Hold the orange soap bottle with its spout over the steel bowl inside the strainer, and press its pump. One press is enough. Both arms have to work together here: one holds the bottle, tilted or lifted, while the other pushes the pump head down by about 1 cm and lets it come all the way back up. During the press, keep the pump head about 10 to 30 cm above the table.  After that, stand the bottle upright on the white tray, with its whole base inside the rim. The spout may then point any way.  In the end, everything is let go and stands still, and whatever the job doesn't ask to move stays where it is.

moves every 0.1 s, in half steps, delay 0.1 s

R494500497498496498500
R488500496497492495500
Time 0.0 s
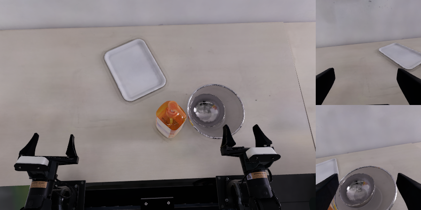C573 R564673284493522597599517503099 L422669276496525597599513501098

R473502492493480491500
R461500489494470487500
R447506491495460481500
R438514493495456479500
R423524501493452479500
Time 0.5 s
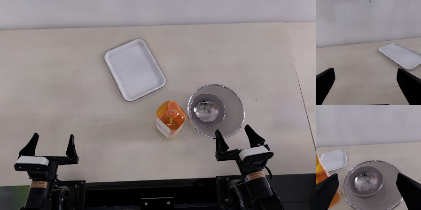C573 R557676282478529593597510520099 L422669276496525597599513501098

R410528508493452479500
R400532508493450481500
R396532506492448483500
R399528498494450485500
R404526493494450487500
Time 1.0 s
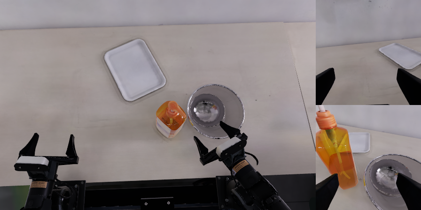C573 R540684282453542578586501551099 L422669276496525597599513501098

R419516491495458489500
R428506492495464491500
R448498497497474495500
R462496499498482498500
R474494498500488500500
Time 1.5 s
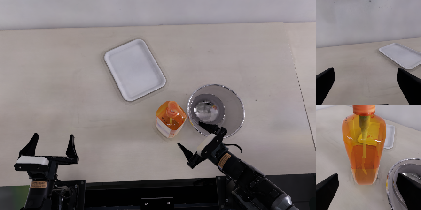C573 R528688279440551562570497571099 L422669276496525597599513501098

R486492502502494502500
R490490503
R492490503
R492492503
R492492503
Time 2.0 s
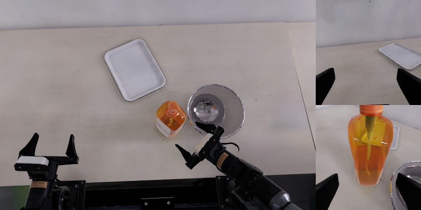C573 R526688279438551559568497573099 L422669276496525597599513501098

R494492503
R498494502
hold
hold
hold
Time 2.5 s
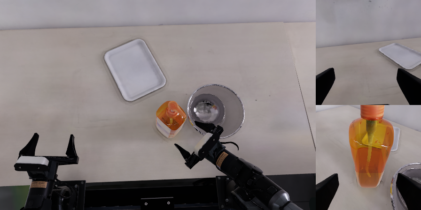C573 R525687279437550559568498573099 L422669276496525597599513501098

R493500505
R488502511502500502500
R476504525505500505500
R466506538509502509500
R459506549512502512500
R456504556514504512500
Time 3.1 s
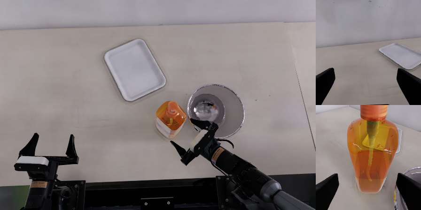C573 R521689283436548560568499574099 L422669276496525597599513501098

R459500551512504512500
R466502544511504510500
R477500531509502507500
R485500520507502505500
R492500511504502503460
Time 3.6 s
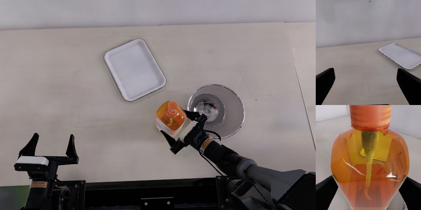C573 R513691292434541563569499573099 L422669276496525597599513501098

R497500506502502500460
R502500502502502498460
R502500500500500498460
R502502500502500498460
R502502500502500498460
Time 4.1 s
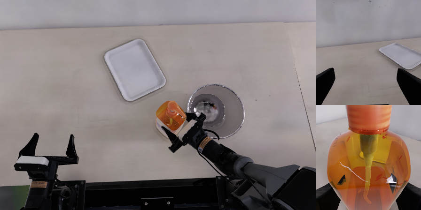C573 R512691293434539564569499572075 L422669276496525597599513501098

hold
hold
hold
hold
hold
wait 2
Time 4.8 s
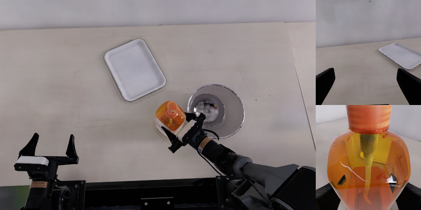C573 R512691293434539564569498573075 L422669276496525597599513501098

R500456500501498504490
R500410500505498509490
R500364502510500514490
R489322509519502523490
R481336518522502527490
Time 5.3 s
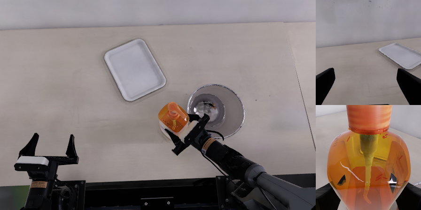C573 R516684291436545562568495573075 L422669276496525597599513501098

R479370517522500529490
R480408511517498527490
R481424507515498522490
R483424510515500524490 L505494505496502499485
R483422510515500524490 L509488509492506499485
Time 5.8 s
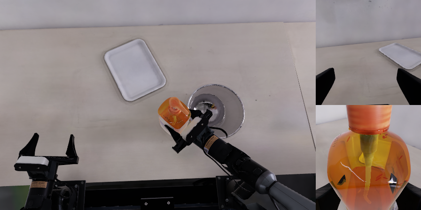C573 R515678292435542564569495573075 L422669277496525597599513501095

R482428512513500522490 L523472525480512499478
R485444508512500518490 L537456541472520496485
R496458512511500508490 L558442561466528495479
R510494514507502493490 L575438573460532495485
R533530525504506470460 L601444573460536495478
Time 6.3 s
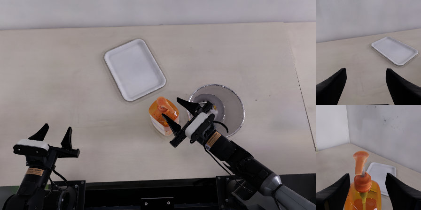C573 R510658296429518568569496572052 L428663283507542590599511487059

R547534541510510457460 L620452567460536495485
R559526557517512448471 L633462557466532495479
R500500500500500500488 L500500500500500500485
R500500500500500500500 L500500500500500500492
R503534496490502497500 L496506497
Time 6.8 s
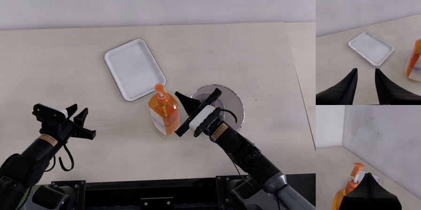C573 R513647302431509572569479569000 L444655293523558578595505468027

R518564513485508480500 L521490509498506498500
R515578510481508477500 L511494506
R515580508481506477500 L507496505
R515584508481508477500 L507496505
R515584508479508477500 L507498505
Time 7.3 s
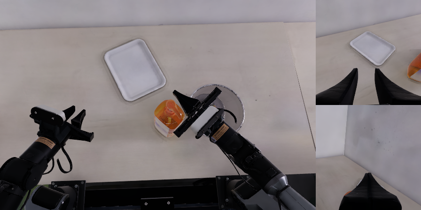C573 R512643301430503571569480569000 L444655293524557578594506467026

R513578506481506479500 L506498503
R511564506482506483500
R507544505488504488500
R504526503493502493500
R500510500
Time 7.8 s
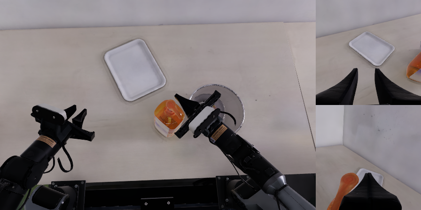C573 R515652302433515572570480569000 L445655293524558578594505467026

hold
hold
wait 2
R510506497500502500500
R523514497498504500500
R547538480492508499500
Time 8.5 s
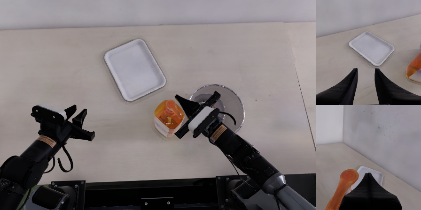C573 R515654302434517573570480569000 L445655293524558578594505467026

R566550463488510498500
R562572434482508498520
R552588416474504496520
R531604422467500493540
R512612431461494491528
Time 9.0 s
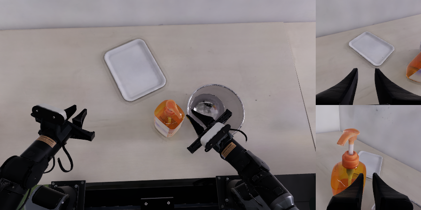C573 R527669290438529573572485567024 L445655293524558578594505467026

R499596449465492491540
R493580461469492492528
R493556475475494492540
R494538483482496496528
R497522492490498499515
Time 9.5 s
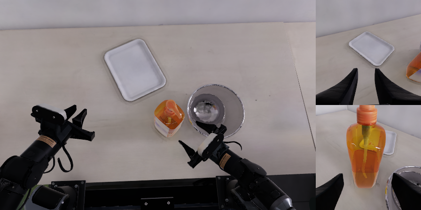C573 R527685280437548562568495573089 L445655293524558578594505467026

R499510496
R496502497
R496498497
R496498497
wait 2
R491500505
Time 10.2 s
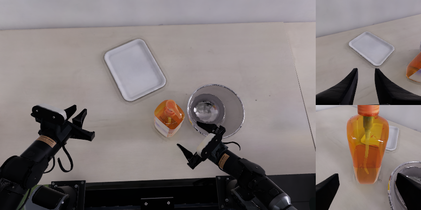C573 R527688279438550560568497573097 L445655293524558578594505467026

R486500512502500502500
R470504528505500505500
R456502542509502509500
R446500555514502512500
R441494564518504515500
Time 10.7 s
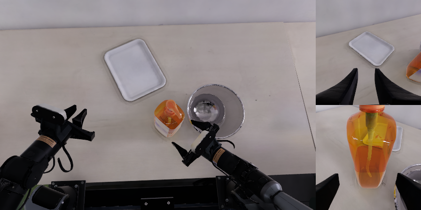C573 R522691282436550559567499574097 L445655293524558578594505467026

R443490561518504515500
R450490552514504512500
R463488537513502510500
R472490526509500507500
R484490516505500505460
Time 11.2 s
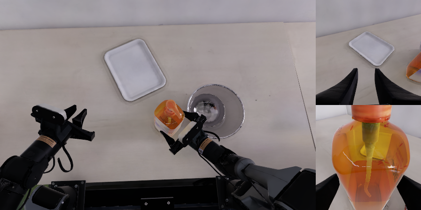C573 R512692292434541563569498573097 L445655293524558578594505467026

R488490511504500503460
R493490507504500503460
R493490505504498503460
R493490505504498503460
R493490505504498503460
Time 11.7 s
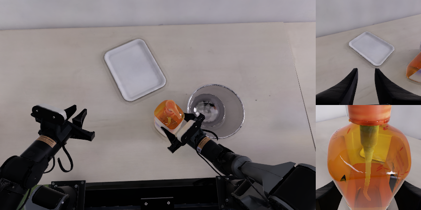C573 R512692293434540564569499572075 L445655293524558578594505467026

R492490503
R494492503
R494492503
R495492503
R496492501
R498492502
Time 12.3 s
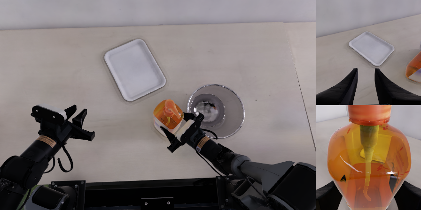C573 R511692293434540563569498573075 L445655293524558578594505467026

R498494502
R498494502
R498494502
R498494502
R498494502
R498494500
R498494500
R500494502
R500496502
R500496502
R498496500
R498496500
R500496500
R502496502
R500468502
R500442500
R498432502
R495428505
R493446505503502506490
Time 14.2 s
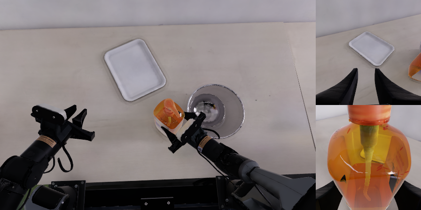C573 R512687292435543562568497573075 L445655293524558578594505467026

R495462505503502506490
R495474505503502506490
R495476507503502508490
R495472509505502509490
R495472509505502509490
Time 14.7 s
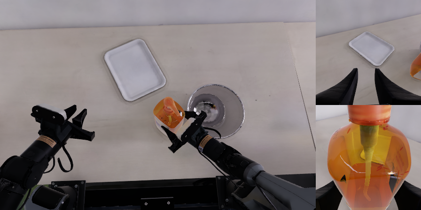C573 R512685292435544562568496573075 L445655293524558578594505467026

R493474507505502509490
R495482505503500506490
R497488504
R498494502
R498496502
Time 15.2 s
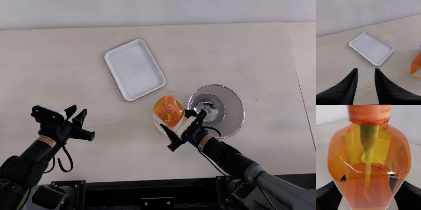C573 R511682293434541563568498573075 L445655293524558578594505467026

hold
hold
hold
hold
hold
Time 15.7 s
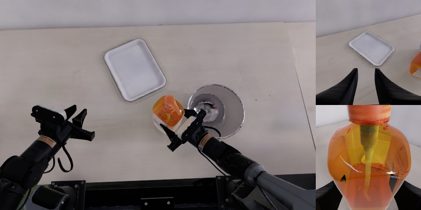C573 R511682293433540563568498573075 L445655293524558578594505467026

hold
R496498514502500498490 L510498503498502500484
R492494525506500497490 L519496507498506502484
R482484558517498494490 L544490514494512503482
R476478586523496491490 L564488521491516505489
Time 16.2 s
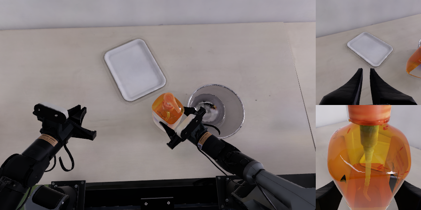C573 R510681296434539564568496573075 L447654294526558577593504465006

R482472615534494485490 L589484527489520509500
R490468630541492479490 L605484527488524511500
R520470632544494472490 L614486526488524512500
R543472627545496468490 L616486524490522513500
R578478610542498461490 L618490520490518513500
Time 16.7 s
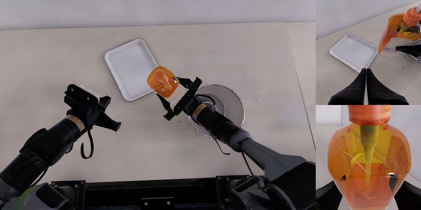C573 R510675322435530570564471571075 L468650300535565567586506449000

R600484597538500459490 L616488520492516513500
R619494571533502454490 L617490518494516513500
R632502555531504454490 L617490516494516515500
R640514527524506455490 L617492512494514515500
R642522508518508454490 L617492512496514516500
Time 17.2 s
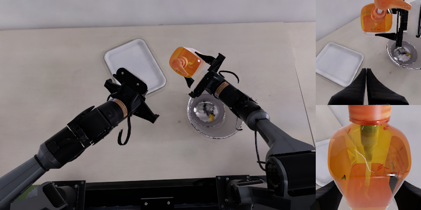C573 R533671340443528577550438560075 L494647305538571559577511438000

R635532484512510459490 L616494510496512514500
R629540469507510461490 L616494510498512514500
R608538463504510468490 L606496509498512514500
R590532466504508474490 L596498507500512514500
R560522472502506482490 L572500504500510512500
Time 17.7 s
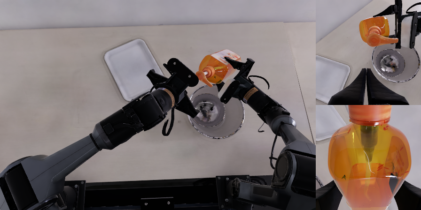C573 R560677338454535582535423553075 L521646308538575554571515431000

R543514480502506486490 L556500502501508510500
R524508487501506492490 L536500499501506508500
R513506492501506496490 L523500497499504506500
R507506493 L508500497
R507506495
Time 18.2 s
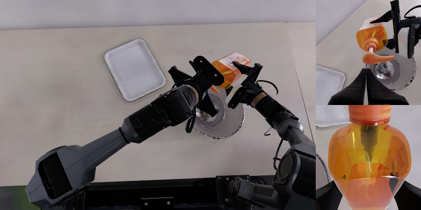C573 R566678335457537582530420552075 L532646309537576553567518428000

R509506495 L496500497
R508504497498506500490 L494500497
R508504497498506500490 L494500497
R508504501 L496500497
R508504501 L496500497
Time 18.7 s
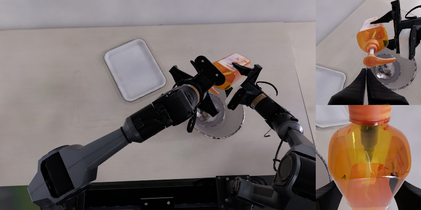C573 R566678334457537582530420552075 L532646309536577553566519427000

R506504501
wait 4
L504502503
L509506505
L525514511
L536524517
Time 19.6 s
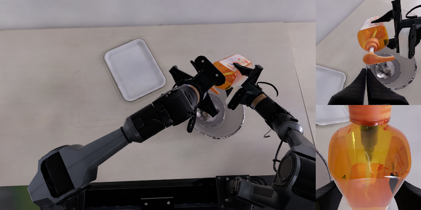C573 R567679334459538583530420552075 L532646309536577553566519427000

L538530519
L534532519
L526526516
L522520515
R496498499 L516516512
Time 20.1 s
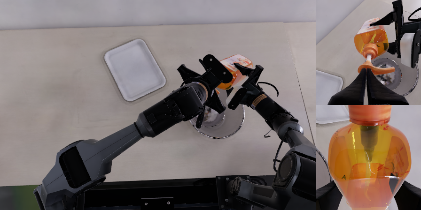C573 R568679334460539583531420552075 L538650312536577553566519427000

R492496501 L514518512
R490494501 L511518510
R492494501 L509520507
R494494499 L507520505
R494494499 L505520507
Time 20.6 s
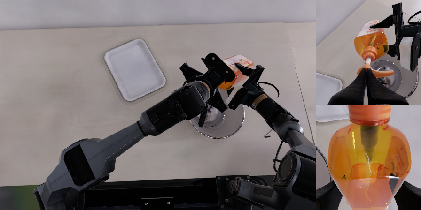C573 R569679334461539583531420552075 L539650313537576553566519427000

R494496501 L505520507
R494496499 L505520507
R496496499 L505518505
R496498499 L504516503
L502510502
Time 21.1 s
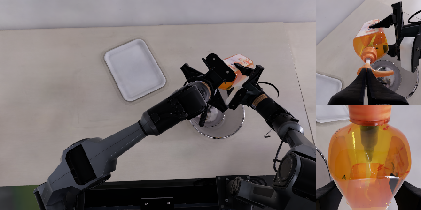C573 R568679334460538583530419551075 L540651313537576553566519427000

L500508502
L500506500
L500504500
hold
hold
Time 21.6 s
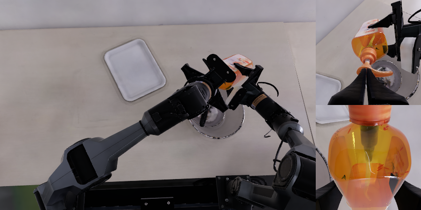C573 R568679334459538583529419551075 L540652314537577553566519427000

hold
hold
hold
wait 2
L489492492
L480484485
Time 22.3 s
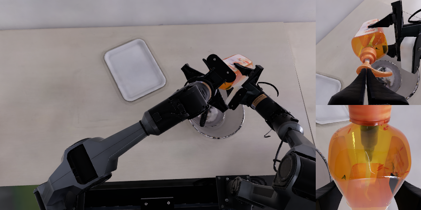C573 R568679334459538583530420552075 L540652314537577553566519427000

L474478480
L473466476
L482462483
R504502501 L489464488503500494500
R504502501 L497470494505500495500
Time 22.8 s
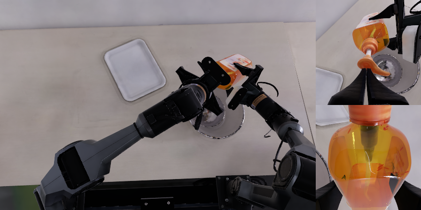C573 R567678334459537583531420551075 L536652311534579551565519427000

R504502501 L499472494503500494500
R504502501 L499472494503500494500
R504502501 L499472494505500495500
R504504501 L488466486503500494500
R504504501 L479460479
R490500511498502502490 L456460466503502492500
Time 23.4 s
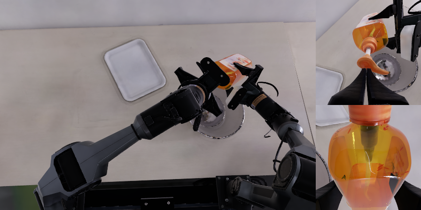C573 R567678334458537583531420551075 L534650309535579551566519427000

R477496519497502506490 L438462453504504488500
R446488539494504515490 L423478445506506483520
R422480556491508523490 L417492444507510477520
R394480564485512532490 L408504439508512471532
R380486566481514538490 L400510436509512467520
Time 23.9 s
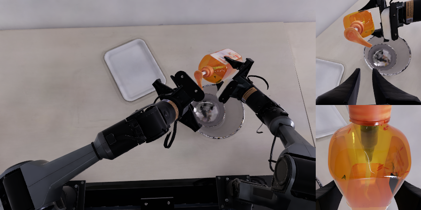C573 R556675340456535583536423552075 L519648298542575551564515424024

R369496559476514541490 L393514431511510465530
R366502550474516543490 L393516427511510463521
R361506541472516545490 L406514432513508467529
R358506537470514544490 L421510443512506469520
R354504532468514544490 L447502460511504477530
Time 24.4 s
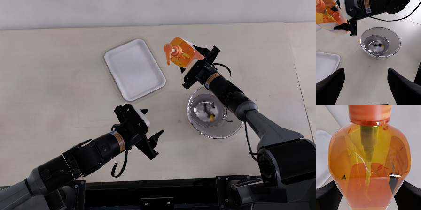C573 R525675349453535581559445559075 L496654283560562551561506421072

R352500530470512544490 L465496475508502483521
R351498528468510542490 L485492490506502489510
R349496527468508542490 L494490499505502493500
R353504528468506540490 L499488504505500495500
R357512529468506540490 L501488504
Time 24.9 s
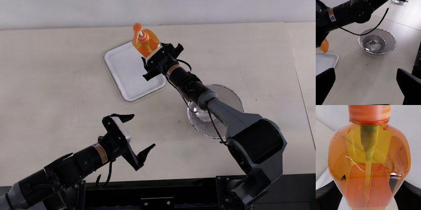C573 R493678353449540576576478562075 L490656278565556551560504420097

R400536520478504527490 L501488504
R444554512488502516490 L501490504
R481550507497500508490 L502492502
R497536510 L502494500
R499514510506500503490
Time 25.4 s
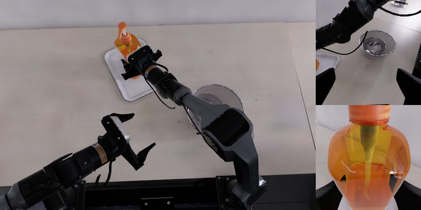C573 R476689355446544572579498561075 L490655278566554552560504420097

R499500510508498503490
R501500506506498501490
R501498504
R501498504
R501498504
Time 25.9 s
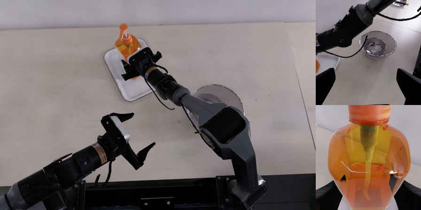C573 R476691355445542573580499560075 L490654278566554553561504421097

R501498504
R501498504
R501498504
R502498502
hold
hold
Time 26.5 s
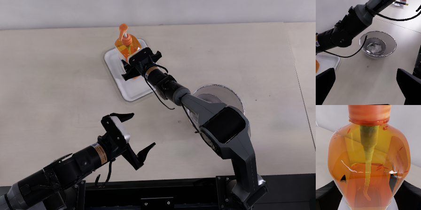C573 R476691356445541573579498561075 L490654278566554553560504420097

hold
R502498500500500500524
R500498500500500500524
R500500500500500500520
R505540491489500492500
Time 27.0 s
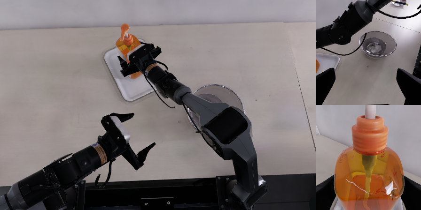C573 R475682358443532576579498561095 L490654278566554553560504420097

R510574485482500485500
R510572485482500485500
R508562487486500488500
R503540492491500493500
R501518496
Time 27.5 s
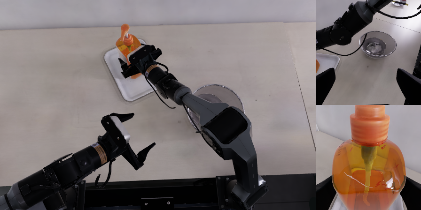C573 R476688357444538574579498561097 L490654278566554552560504420097

R506500489
R513490480498500500500
R528478457496500497500
R540460441498500498500
R545454438498500498500
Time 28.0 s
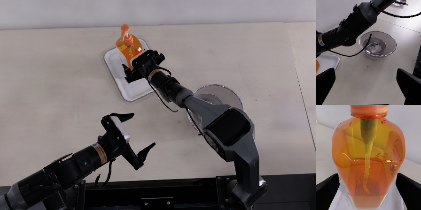C573 R480691352446544572579498561097 L490654278566554552560504420097

R542458441498500500500
R530466456
R521472469500500500500
R510478483
R503482492
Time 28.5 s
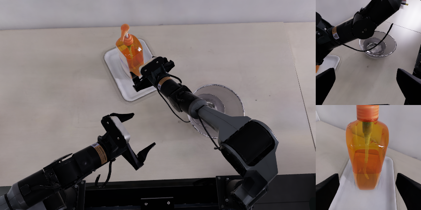C573 R488686342447546571580498561097 L490654278566554553560504420097

R499484496
R498484498
R498484498
R498484500
R498486500
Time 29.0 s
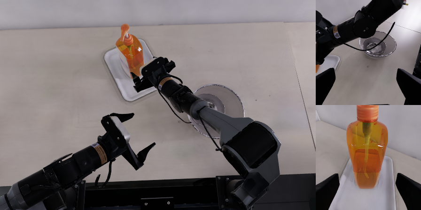C573 R488685341447546571580498561097 L490654278566554553560504420097

R500492500
R498496500
hold
hold
hold
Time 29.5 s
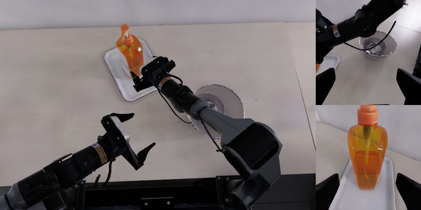C573 R488684341447546572580498561097 L490654278566554553560504420097

hold
hold
hold
hold
hold
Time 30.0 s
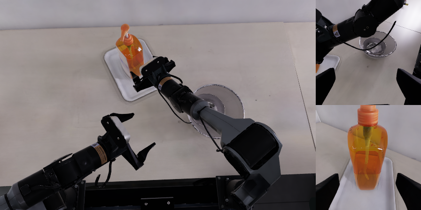C573 R488684341447546572580498561097 L490654278566554553560504420097

hold
hold
hold
hold
hold
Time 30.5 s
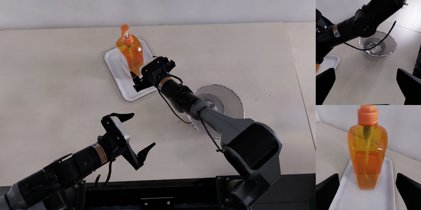C573 R488684341447546572580498561097 L490654278566554553560504420097

hold
hold
hold
hold
hold
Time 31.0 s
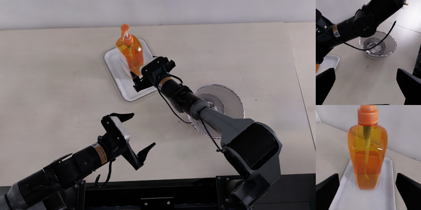C573 R488684341447546572580498561097 L490654278566554553560504420097

done
